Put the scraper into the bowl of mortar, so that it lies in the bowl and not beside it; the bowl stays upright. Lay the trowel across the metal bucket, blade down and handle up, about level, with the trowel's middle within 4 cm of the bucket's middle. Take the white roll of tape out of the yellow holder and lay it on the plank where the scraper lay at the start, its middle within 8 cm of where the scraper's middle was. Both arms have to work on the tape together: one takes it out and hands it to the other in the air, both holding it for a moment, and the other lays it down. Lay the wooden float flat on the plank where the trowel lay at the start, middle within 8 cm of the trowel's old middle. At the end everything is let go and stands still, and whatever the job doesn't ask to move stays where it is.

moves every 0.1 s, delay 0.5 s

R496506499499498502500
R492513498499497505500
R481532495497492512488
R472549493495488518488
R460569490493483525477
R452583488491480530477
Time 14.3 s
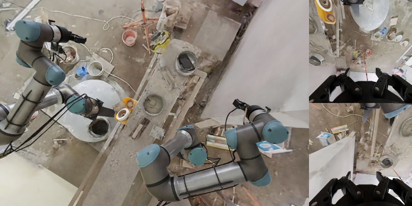C583 R620703273520588544408501538088 L393705368519588544408500539088

R445591485490478534476
R440595483490476536478
R437595480490476537476
R434594477490475538477
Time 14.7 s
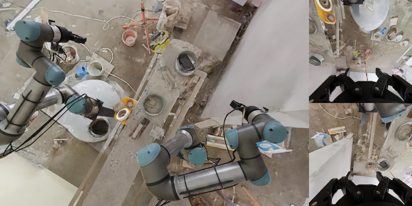C583 R617709272510590543406495533082 L393705368519588544408500539088

R431592474490475538488
R429589470490475538489
R426586466489475538500
R425583463489475538500
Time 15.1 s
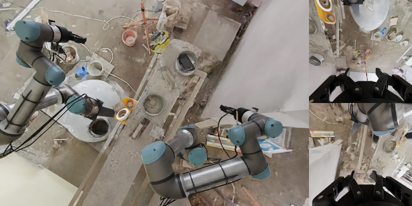C583 R604731269479592534406471517059 L393705368519588544408500539088

R423580459489475538500
R422578457489474538500
R425572458490476536500
R429567459491477534500
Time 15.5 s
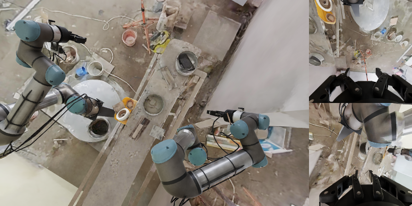C583 R589753263445582518417444502041 L393705368519588544408500539088

R443553466493482527500
R455541473494486521500
R471526482496491514500
R483516489498495508500
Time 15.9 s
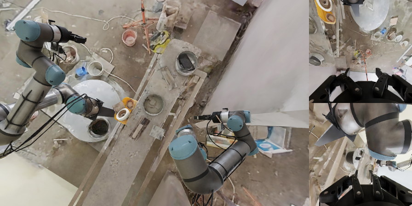C583 R571774254421561497440421494042 L393705368519588544408500539088

R491508494499497504500
R496504497
R498502499
hold
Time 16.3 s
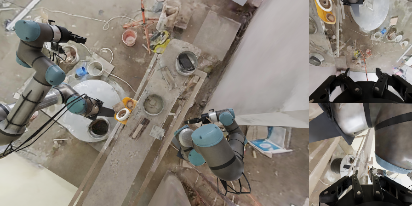C583 R556787246410539480462408491042 L393705368519588544408500539088

hold
hold
hold
hold
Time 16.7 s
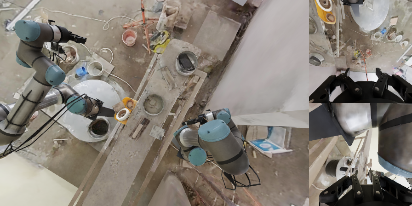C583 R553790244409535476467406491042 L393705368519588544408500539088

R496502499499498501500
R493504497499497502500
R481511493497491505500
R472517489496486508500
R459524484494480512500
R450530481492475514500
R445532479492473515500
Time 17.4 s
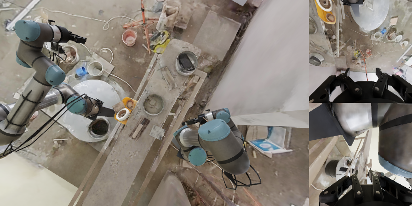C583 R553791243409534475467406491042 L393705368519588544408500539088

R443533477491473515500
R445530476492475514500
R448528475493478512500
R454522475495483509500
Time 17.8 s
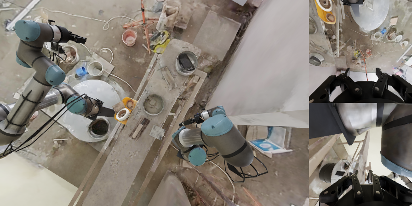C583 R546794241410527465474404491042 L393705368519588544408500539088

R459518476496488507500
R465513476498492505500
R468509476499496503500
R472506477
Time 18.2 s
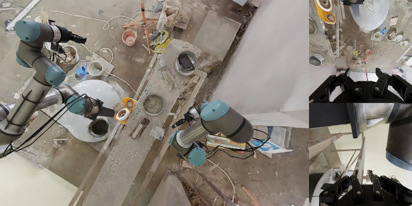C583 R533802236418513444488401494042 L393705368519588544408500539088

R475504479
R480503483500500500486
R484502486500500500486
R489501490500500500470
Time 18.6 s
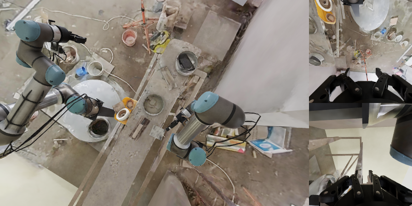C583 R523806230425506435495400496042 L393705368519588544408500539088

R493501494500500500470
R496500496499500500471
R498500498499500500472
R499500499499500500486
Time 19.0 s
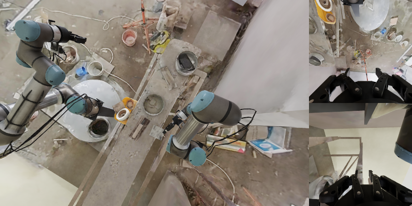C583 R517808225425505434496400496042 L393705368519588544408500539088

R499500500500500500488
hold
hold
hold
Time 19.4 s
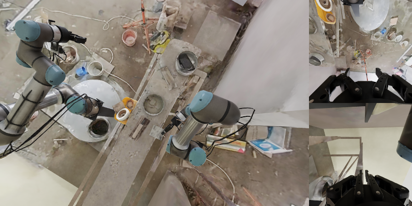C583 R515808223425505434496400496013 L393705368519588544408500539088

hold
R500494500
R499487499
R495469497507500496497
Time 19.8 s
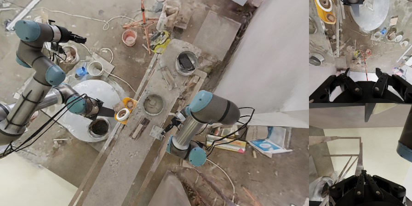C583 R514808223425505434496400497003 L393705368519588544408500539088

R491453496514500494497
R489451517520500491497
R488454538525500489497
R488463566527500488497
R489471587528499488497
R489476602528499488497
R489479610528499489497
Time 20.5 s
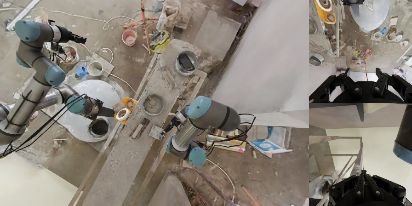C583 R513802223426510434494401491003 L393705368519588544408500539088

R490481608526500490497
R491483604524500490497
R492486584520500492497
R494489566515500494497
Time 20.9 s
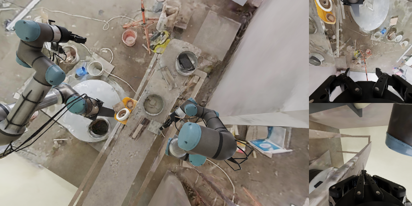C583 R511793236428531438484406470003 L393705368519588544408500539088

R496493543510500496497
R498496526506500498497
R499498514503500499497
R500499507
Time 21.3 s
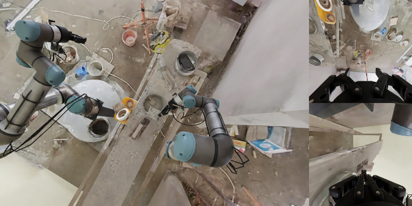C583 R509789261432550447477416451003 L393705368519588544408500539087

R500500503
hold
hold
hold
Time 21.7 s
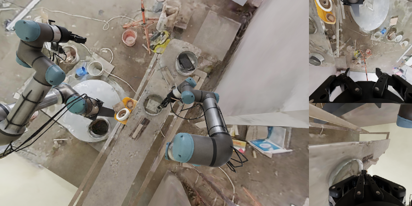C583 R507786274434558452474423442003 L393705368519588544408500539087

hold
hold
R500504500
R500508500
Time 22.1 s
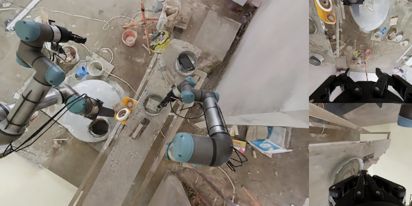C583 R507786275434559453473423442003 L393705368519588544408500539087

R500518501
R499526501
R499528500
R499527500
R500521499
R500515499
R499508498500500499514
R499503497
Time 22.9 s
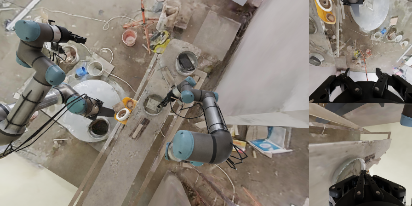C583 R507790276434559453473423442003 L393705368519588544408500539087

R503496499500500500520
R507490502500500500520
R513484506500500500509
R517479511500500500506
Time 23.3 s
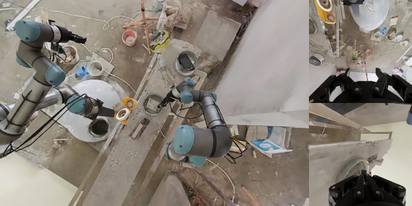C583 R507795276434559453473423442003 L393705368519588544408500539087

R519478512
R519479513
R515483510
R512486508
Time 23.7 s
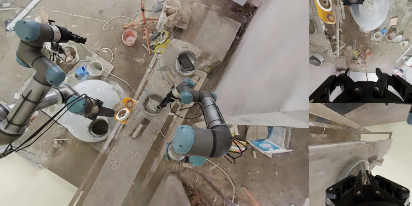C583 R508795275434559453473423442019 L393705368519588544408500539087

R508491505
R505494503
R503496501
R502498501
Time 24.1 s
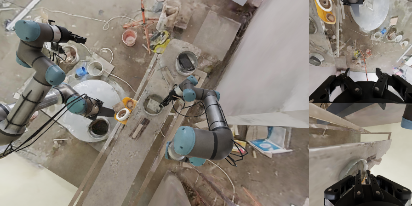C583 R512790278434559453473423442023 L393705368519588544408500539087

hold
hold
hold
hold
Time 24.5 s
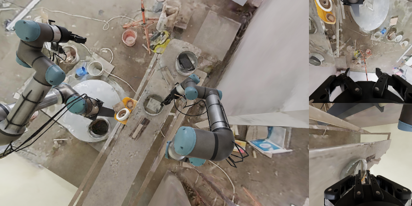C583 R514788280434559453473423442023 L393705368519588544408500539087

hold
R504497499501500501500 L504503495
R508495498502501503500 L507506491499500500500
R519487497505502507505 L518514477498501501500
R529480495508504511505 L527522464496501502500
R542471493512505516509 L539531449495502503493
R552464492515506519509 L547538437494502504493
R559460491517507522509 L553543429493502504490
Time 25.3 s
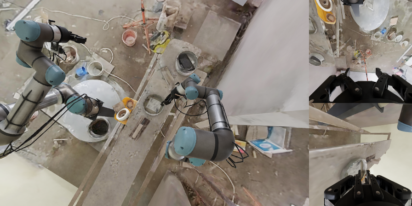C583 R515787280434559453473424441023 L394705367519588544408500539087

R562457490518508523509 L556546424493502504490
R564455490519508524510 L557548422492503504492
R565455490519508524509 L558548420492503504493
R565454490519508524509 L557549419492503505492
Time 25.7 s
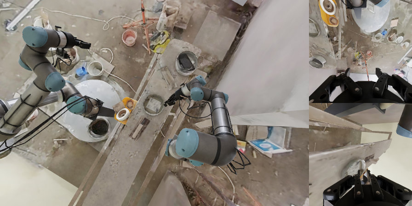C583 R521783279428556458478425437027 L400709360518589541408500540087

R566454490519508524509 L556549418493503505493
R563456491518508523509 L554549417493503505493
R559459491517508521509 L553550416493502505493
R547467493514506517506 L551550414492502505494
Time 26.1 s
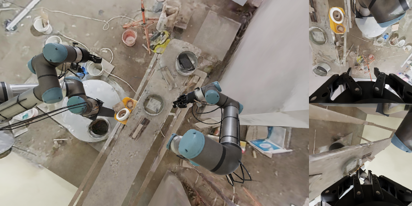C583 R536773277417547470487432428036 L414720342516592535409500542078

R537474494511505513505 L550551413492502505495
R524483496507503509500 L548551412492503504500
R514490498504502505500 L547551412492503504500
R507495499502501503500 L545552411492503504500
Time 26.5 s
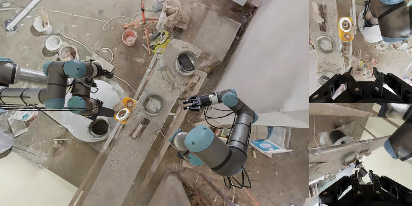C583 R552762275407533482495442419045 L428732323513595528410500544071

R503498500 L543552410492503505500
L541552409492502505500
L539553408492502505500
L538553408492502505500
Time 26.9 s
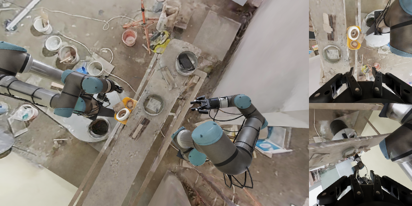C583 R562755274403523489498450413050 L441744302510597521411499546066

L537553408492503505500
L537553408492503504500
L537553407492503504500
L536553411492503504500
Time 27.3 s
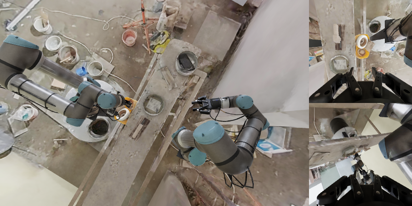C583 R563754273403521490498451413050 L452756281507599514412500548065

L534555415493502504500
L525554437494502503500
L517553457496501502500
L509540475
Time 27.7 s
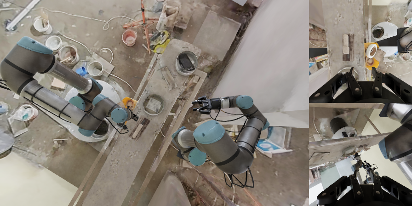C583 R563754274403521490498451413050 L461768259504600508414499550065

L504527487
L501516494
L500508498
L500504499
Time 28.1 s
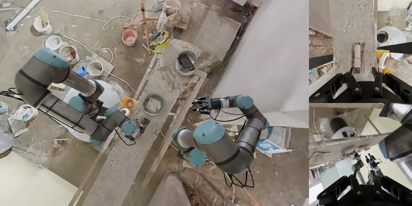C583 R563754274403521490498451413050 L469781239501600502415500552065

L500502500
hold
hold
hold
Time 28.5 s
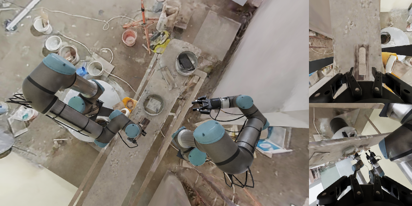C583 R563754274403521490498451413050 L471789234500600500415500552065

hold
L499502500
L499505500
L498512499500499500495
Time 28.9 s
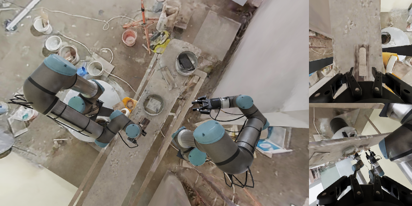C583 R563754274403521490498451413050 L471790234500600500415500552065

L497518498500499500495
L497521498500499500490
L498521498500499500490
L498517499500499500488
L499513499500500500489
L500508499500500500479
L500505499500500500480
L500503500500500500464
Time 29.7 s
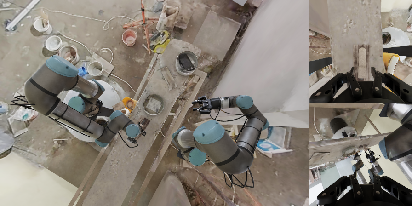C583 R563754274403521490498451413050 L470793234500600500414500552061

L500501500500500500465
L500501500500500500462
L500500500500500500464
L500500500500500500472
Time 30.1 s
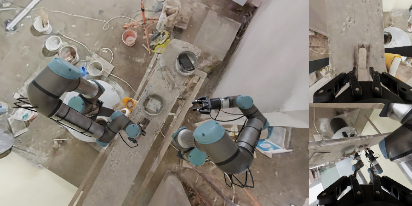C583 R563754274403521490498451413050 L470797234500600500414500551050

L500500500500500500472
L500500500500500500472
hold
L500495500
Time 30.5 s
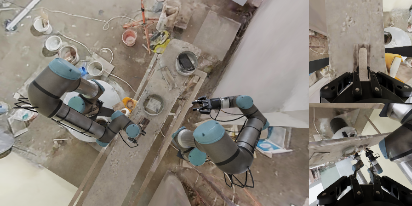C583 R563754274403521490498451413050 L470797234500600500414500551029

L500489500
L500472500
L501456500
L509447509500503499490
L516444519500505499490
L531453540500510499490
L544463558500514500490
L555474573500518500490
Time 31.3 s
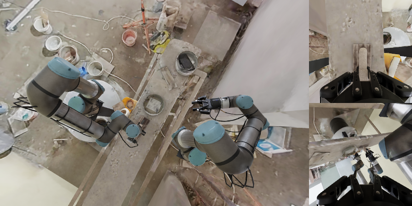C583 R563754274403521490498451413050 L470795234499600500414499551029

L562481584500520500490
L566487590500522500490
L568489593500522500490
L569490595500523500490
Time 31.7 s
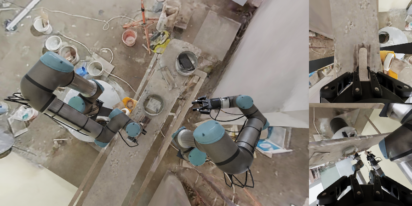C583 R563754274403521490498451413050 L473783238500600500416500555029

L570491596500523500490
L570491596500523500490
L570492596500523500490
L570492597500523500490
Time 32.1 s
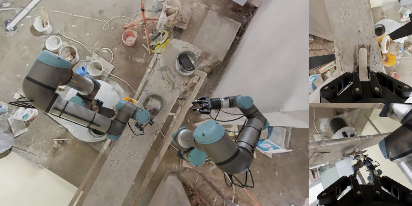C583 R563754274403521490498451413050 L487778257500600500426499568029

L570492597500523500490
L569492597500523500490
L569492597500523500490
L569492597500523499490
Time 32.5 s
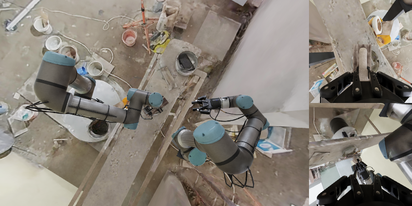C583 R563754274403521490498451413050 L504776279500600500441499580029

L569492597500523499490
L569492597500523500490
L569492597500523500490
L567492594500522500490
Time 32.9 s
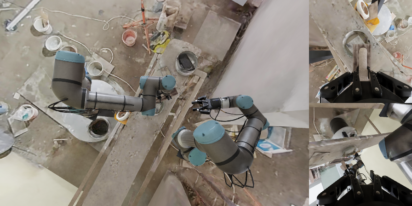C583 R563754274403521490498451413050 L521774302499600500457499590029

L565493592500522500490
L559494584500519500490
L554495577500518500490
L546497565500515500490
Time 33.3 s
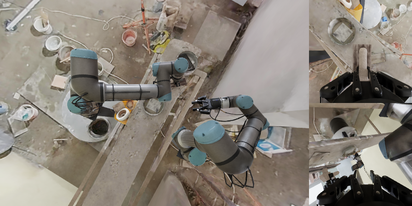C583 R563754274403521490498451413050 L538772325500600500475500597029

L539498555500512500490
L529499542500509500490
L521499531500506500490
L512499520500504500490
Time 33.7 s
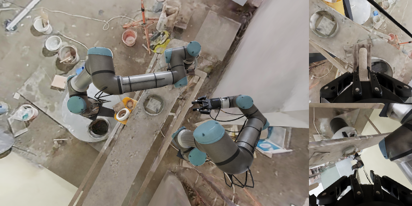C583 R563754274403521490498451413050 L554771347500600500493500600029

L507499512
L503499507
L501499504
L501499502
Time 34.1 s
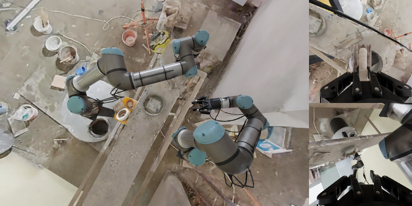C583 R563754274403521490498451413050 L564770361500600500504500600029

hold
hold
hold
hold
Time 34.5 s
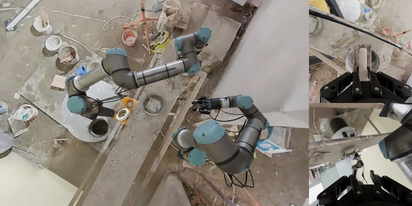C583 R563754274403521490498451413050 L567770364500600500507500600029

hold
L500505501500494500490
L501510503500489500490
L503518504500482500490
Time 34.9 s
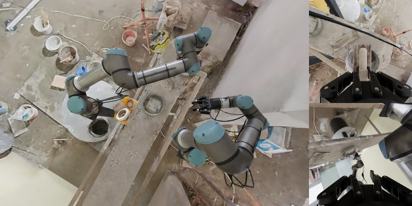C583 R563754274403521490498451413050 L567770365500600500507500600029

L503525506500476500490
L503525505500480500490
L502524503500485500490
L501519502500491500490
L500514501500496500490
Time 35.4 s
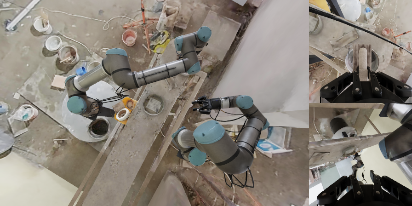C583 R563754274403521490498451413050 L567771365500600500503500600029

L500510500500498500514
L500506500500499500514
L500504500500500500527
L500502500500500500527
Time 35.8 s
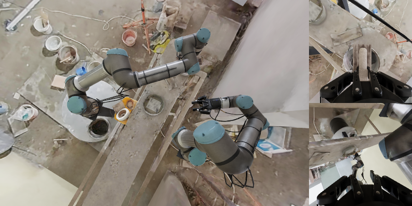C583 R563754274403521490498451413050 L568776366500600500487500599029

L500501500500500500524
L500501500500500500512
hold
hold
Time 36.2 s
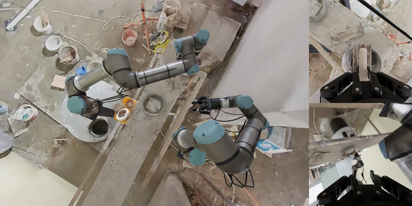C583 R563754274403521490498451413050 L568779366500600500484500599030

hold
hold
hold
L500495500
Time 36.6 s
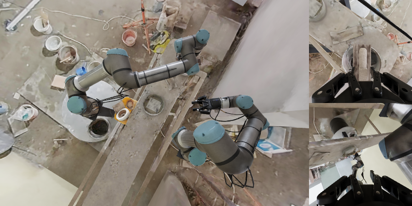C583 R563754274403521490498451413050 L568779366500600500484500599056

L500491500
L500477500500500500506
L500465500500500500506
L495458496500504500511
L491456493500508500511
L480467483500519500509
L471474475500529499508
L460489466500539499507
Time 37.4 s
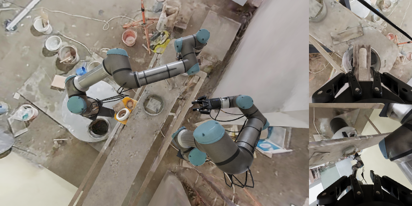C583 R563754274403521490498451413050 L568777366500600500484500599055

L452500461500546500506
L447507457500551500506
L444512455500553500506
L443514454500555500506
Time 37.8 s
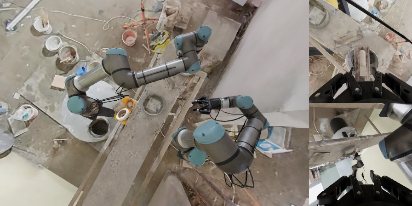C583 R563754274403521490498451413050 L566768365500600500491500600065

L443515454500555500505
L447519457500552499506
L450522460500548499506
L458529466500541499500
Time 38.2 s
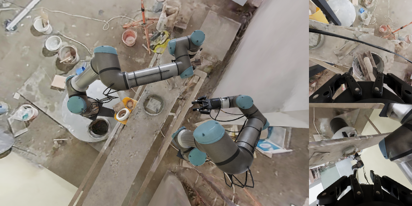C583 R563754274403521490498451413050 L555768356500600500527500596071

L464535471500534500500
L474544478500525500500
L482551484500518500500
L489558490500511500500
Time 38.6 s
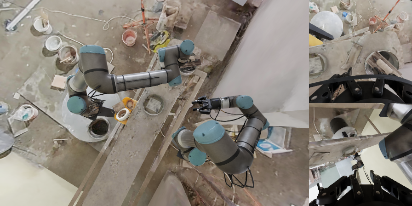C583 R563754274403521490498451413050 L542772345500600500566500575076

L494563494500506500500
L496564496500503500500
L498561498
L499548499
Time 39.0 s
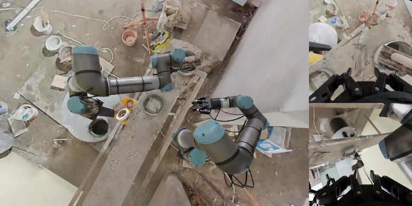C583 R563754274403521490498451413050 L533781338500600500585500552080

L499537499
L500524499
L500515499
L500508499
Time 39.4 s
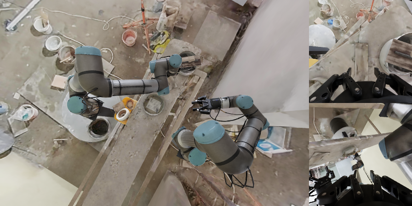C583 R563754274403521490498451413050 L531795337500600500589500546080

L500504499
L500502499
hold
hold
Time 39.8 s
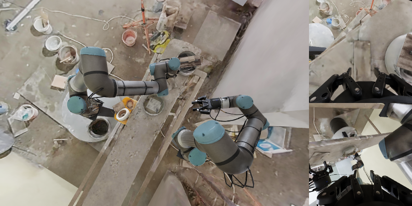C583 R563754274403521490498451413050 L531804337500600500589500546080

hold
hold
hold
L500501500
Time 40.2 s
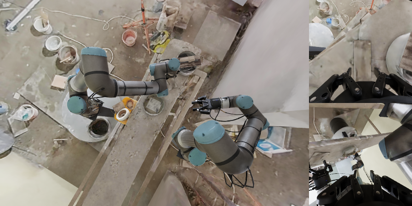C583 R563754274403521490498451413050 L531806336500600500589500546080

L500502501
L500504501
L500506501
L500508502
L500510502
L500509502
L499507502
L499505502500500500492
L499503501500500500492
L500501501500500500484
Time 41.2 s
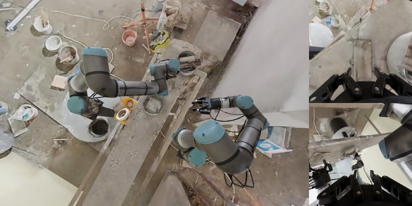C583 R563754274403521490498451413050 L531807336500600500589500545080

L500501501500500500484
L500500501500500500485
L500500501500500500486
L500500501500500500493
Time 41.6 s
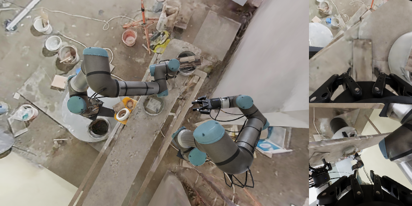C583 R563754274403521490498451413050 L531809336500600500589500545080

L500499500500500500494
L500499500500500500494
hold
L500493500
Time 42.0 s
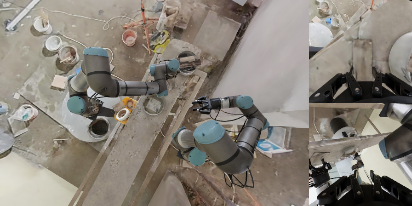C583 R563754274403521490498451413050 L531810337500600500589500545065

L500487500
L500468500500500500460
L501451500
L495444490500501499490
L489443480500502499490
L477457459500505499490
L465471440500507500490
L455484425500509500490
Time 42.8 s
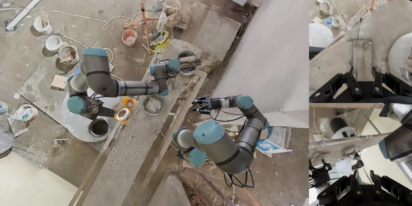C583 R563754274403521490498451413050 L530807337499600500589501545065

L449493415500510500490
L445498409500510500490
L443501406500511499490
L442502405500511499490
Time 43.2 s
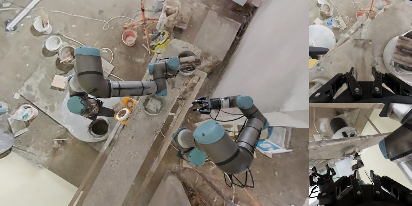C583 R563754274403521490498451413050 L528795332500600500590500544065

L442503404500511499490
L441503404500511500490
L441504404500511500490
L441504404500511500490
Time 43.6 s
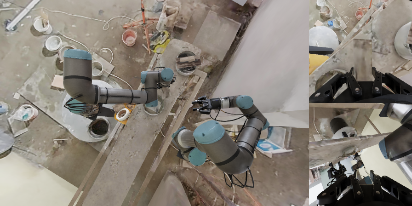C583 R563754274403521490498451413050 L517792313499600500593501537065

L441504405500511500490
L441504405500511499490
L441504405500511499490
L441504405499511499490
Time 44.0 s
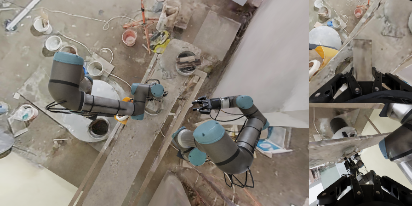C583 R563754274403521490498451413050 L503793290500600500596500528065

L441504405500511500490
L445508412500510500490
L449513419500510500490
L462524441500507500490
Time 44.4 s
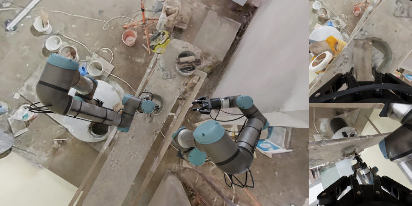C583 R563754274403521490498451413050 L489794266500600500598500519065

L474534460499505500490
L485534478
L492532489
L496525495
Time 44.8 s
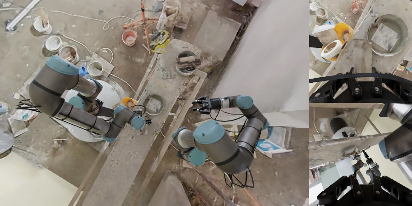C583 R563754274403521490498451413050 L476796244500600500600500510065

L497519497
L498513499
L498508499
L499505499500500500516
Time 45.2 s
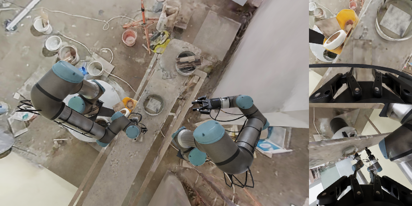C583 R563754274403521490498451413050 L469802232500600500600500505065

L499503500500500500516
L499501500500500500516
L499501500500500500516
L499500500500500500515
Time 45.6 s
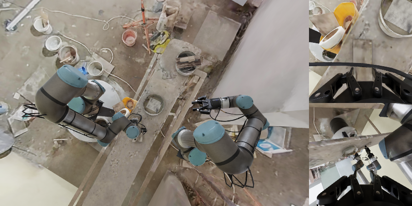C583 R563754274403521490498451413050 L468807231500600500600500504065

hold
hold
hold
hold
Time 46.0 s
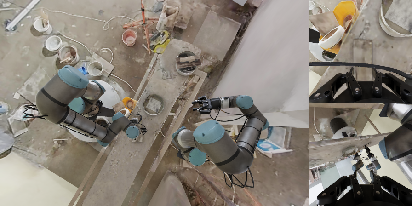C583 R563754274403521490498451413050 L468808231500600500600500504073

L501491500
L501483500
L497468506500497500500
L493455512500494500500
L479459534500484500487
L467467555500475500487
L454479574500467500477
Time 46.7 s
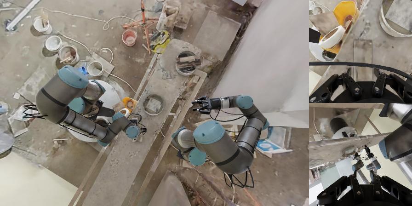C583 R563754274403521490498451413050 L468808231500600500600500504080

L446488588500461500477
L444493589500460500477
L445496587500460500480
L455498571500467500487
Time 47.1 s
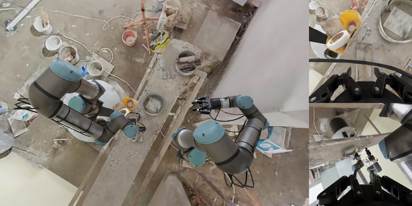C583 R563754274403521490498451413050 L466799235500600500600500510080

L464499555500474500489
L476500536500483500500
L486500521500490500500
L492500511500495500500
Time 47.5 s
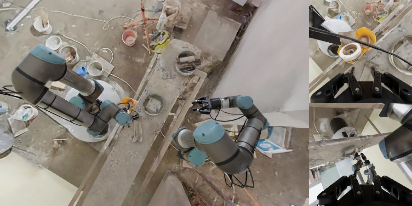C583 R563754274403521490498451413050 L454795254500600500592500539058

L496500506
L498500503
hold
hold
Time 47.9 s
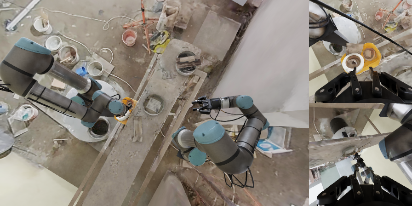C583 R563754274403521490498451413050 L445794268500600500581500559047

hold
hold
hold
L501509500
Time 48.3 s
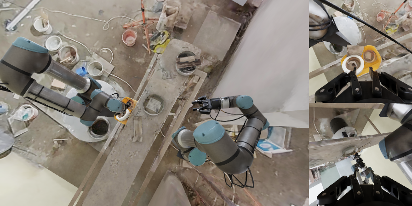C583 R563754274403521490498451413050 L443794270500600500579500562046

L501518500
L501534501501499500500
L501548502
L500553502
L500553502
L499544501
L499536501
L499526501
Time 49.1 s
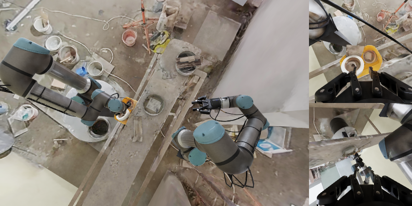C583 R563754274403521490498451413050 L443798271500600500578500562046

L500519500
L500512500500499500493
L500507500500499500493
L500504500500499500471
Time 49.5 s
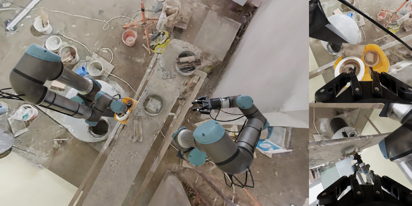C583 R563754274403521490498451413050 L443810271500600500578500563046

L500502500500500500471
L500501500500500500460
L500501500500500500461
L500500500500500500475
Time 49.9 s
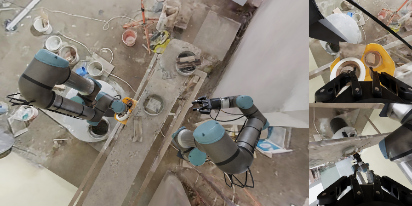C583 R563754274403521490498451413050 L443816271500600500578500563046

L500500500500500500481
L500500500500500500481
L500500500500500500481
L500496500
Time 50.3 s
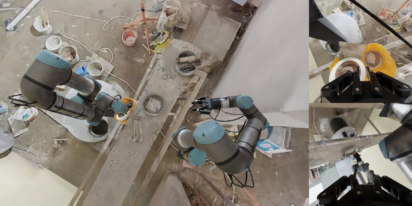C583 R563754274403521490498451413050 L443816271500600500578500563023

L499492501
L499477502
L499463502
L501441502
L502423502499499499490
L514417506497494493490
L525417511495489488490
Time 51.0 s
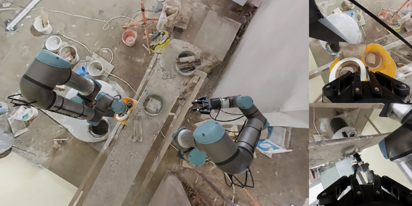C583 R563754274403521490498451413050 L443816271500600500578500563020

R496500500 L543428519491481479490
R492500501 L559439526488474472490
R483499501 L572449532486468467490
R475498502 L580454535485465463490
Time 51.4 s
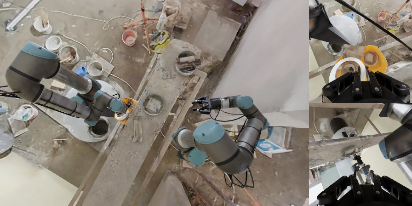C583 R563754274403521490498451413050 L443804272500600500577500563020

R465498503 L584457538484463461490
R457497503 L585460540484462461490
R449497504 L585460540484462460490
R444496504 L585461541483462460490
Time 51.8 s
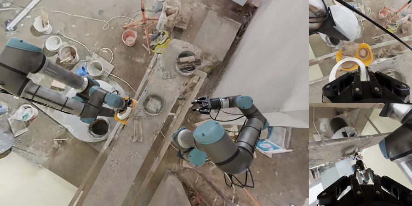C583 R562754274403521490498451413050 L452787275515599495567494574020

R440496505 L579463538484464463490
R438496505 L573466536485466465490
R437496505 L558472529488473472490
R437496504 L545477522490479478490
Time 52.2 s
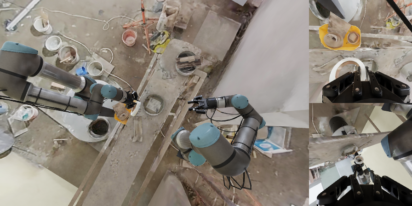C583 R555753274403521490498451413050 L473776284547588492539487591020

R441496504 L529485515494487486490
R445497503 L517491509496492491490
R457497503 L510495505498496495490
R467498502 L505497502499498498490
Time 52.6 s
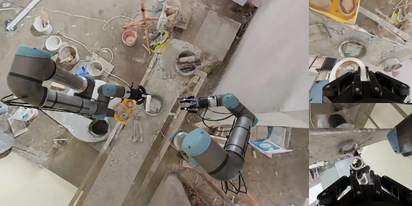C583 R541752275403521490498451413050 L492768293573568501506493600020

R478499501 L503498501
R487499501 L502498500
R493500500
R497500500
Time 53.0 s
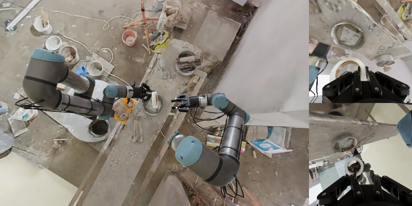C583 R526752277403521490498451413050 L501764297582557508491499600020

hold
hold
hold
hold
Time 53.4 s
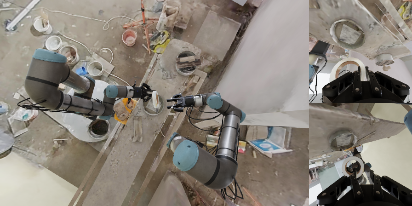C583 R520751277403521490498451413050 L502763298582556508490500600020

hold
hold
hold
R494501499
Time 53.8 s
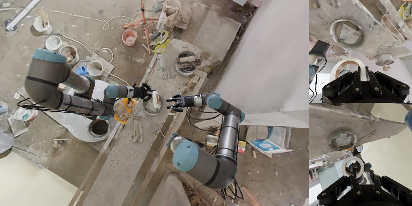C583 R520751277403521490498451413050 L502763298582556508490500600020

R488502499
R474505498
R462507497
R457508496
R457508496
R462507496500499500492
R467506496500499500492
R475505497500500500477
R481504498500500500477
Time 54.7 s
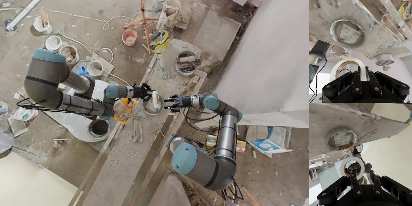C583 R514752276403521490498451413050 L502763298582556508490500600020

R488503499500500500468
R493502499500500500469
R496501499500500500471
R498500500500500500473
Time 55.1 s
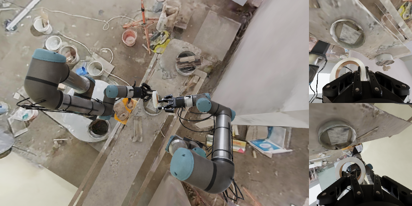C583 R505754276403521490499451413046 L502763298582556508490500600020

R499500499500500500481
R499500499500500500481
R499500499500500500481
hold
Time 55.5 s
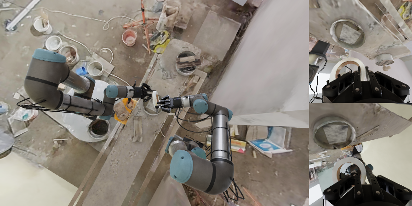C583 R501755275403521490498451413023 L502763298582556508490500600020

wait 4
L500500501500500500514
hold
L500500501500500500515
L500500501500500500515
L497500500500500500522
L495499500500500499510
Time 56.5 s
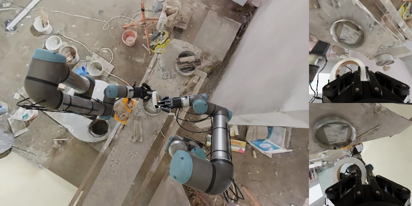C583 R501755275403521490498451413019 L502763297582556508490500600020

R501500500 L481499498500500499510
L468497497500500499510
R506499500 L454492498
R511499500500500499490 L445488500
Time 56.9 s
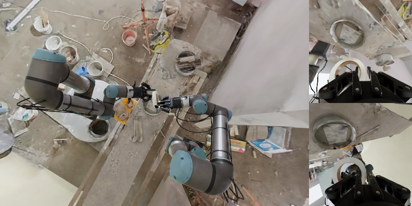C583 R501755275403521490498451413019 L502763298582556508490500600034

R508509485501500488490 L438480507
R504520471503499477490 L435472512
R496534452504499464490 L437469516
R490545439506499454490 L440467518
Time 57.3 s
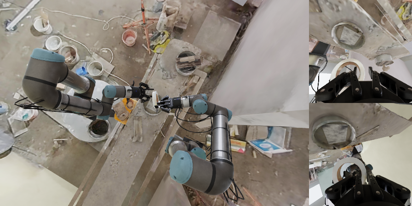C583 R501755275403521490498451413019 L498763297582556508490500600045

R486551430507500448490 L452473516
R484555427508501445490 L462479513
R484555426509501444490 L475487508
R484555426509501444490 L485492505
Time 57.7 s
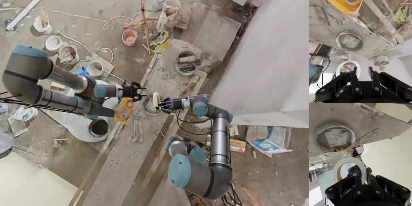C583 R503757271405529489495452412019 L484758298583556508490500600045

R484553426510501444490 L492496502
R483551426510501444490 L496498501
R484551432510501449490 L498499500
R485552438510501454490
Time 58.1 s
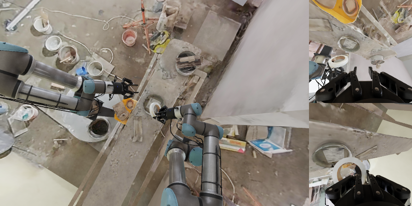C583 R499769254425566488480461410019 L472751302583556508490500600045

R487552456509500467490
R491554470507500478490
R494547483505500487490
R496540491503500493490
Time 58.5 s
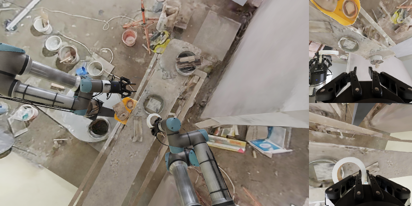C583 R495783235465593492466479408019 L469750303583556508490500600045

R499531495501500497490
R499524498
R500516499
R500510500
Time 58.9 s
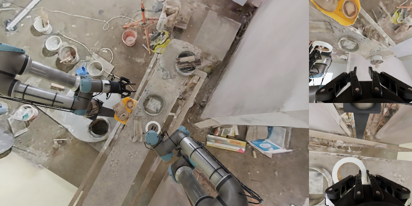C583 R492796223496600498462497407019 L469750303583556508490500600045

R500505500
R499502500
hold
hold
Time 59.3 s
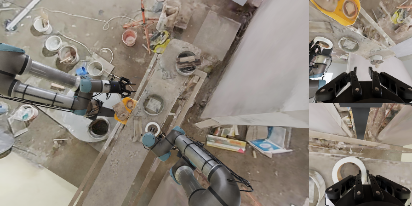C583 R492804221500600500462500407019 L469750303583556508490500600045

hold
R500500500500500500514
hold
R500500500500500500512
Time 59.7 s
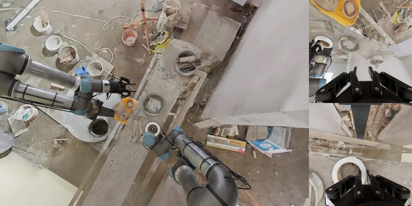C583 R492806221500600500462500407019 L469750303583556508490500600045

R500500500500500500512
R500496500500500500517
R500492500500500500509
R500474500500500500510
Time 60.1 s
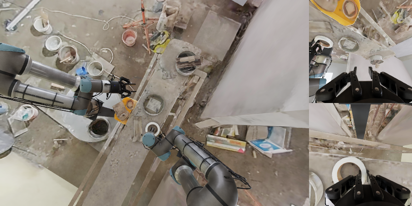C583 R492806221500600500462500407019 L469750303583556508490500600045

R500457500500500500510
R500441500
R500429500
R500429500
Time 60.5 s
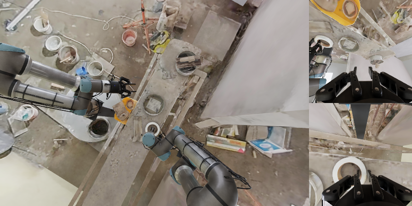C583 R492806221500600500462500407031 L469750303583556508490500600045

R500432499
R501445499
R501457499
R501472499
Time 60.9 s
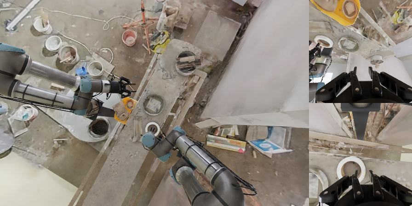C583 R492797221500600500462500407042 L469750303583556508490500600045

R500483500
R500491500
R500496500
R500498500
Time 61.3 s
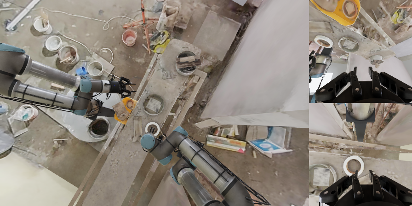C583 R492781221500600500462500407042 L469750303583556508490500600045

hold
hold
hold
hold
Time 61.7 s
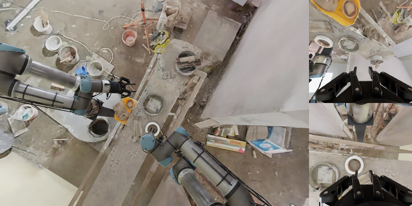C583 R492776221500600500462500407042 L469750303583556508490500600045

hold
hold
hold
hold
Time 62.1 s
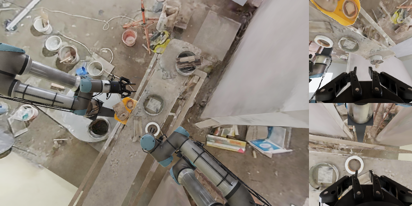C583 R492776221500600500462500407042 L469750303583556508490500600045

hold
hold
hold
hold
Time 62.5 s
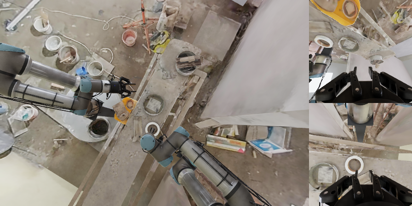C583 R492776221500600500462500407042 L469750303583556508490500600045

hold
hold
hold
hold
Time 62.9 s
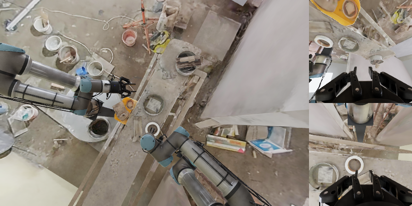C583 R492776221500600500462500407042 L469750303583556508490500600045

done
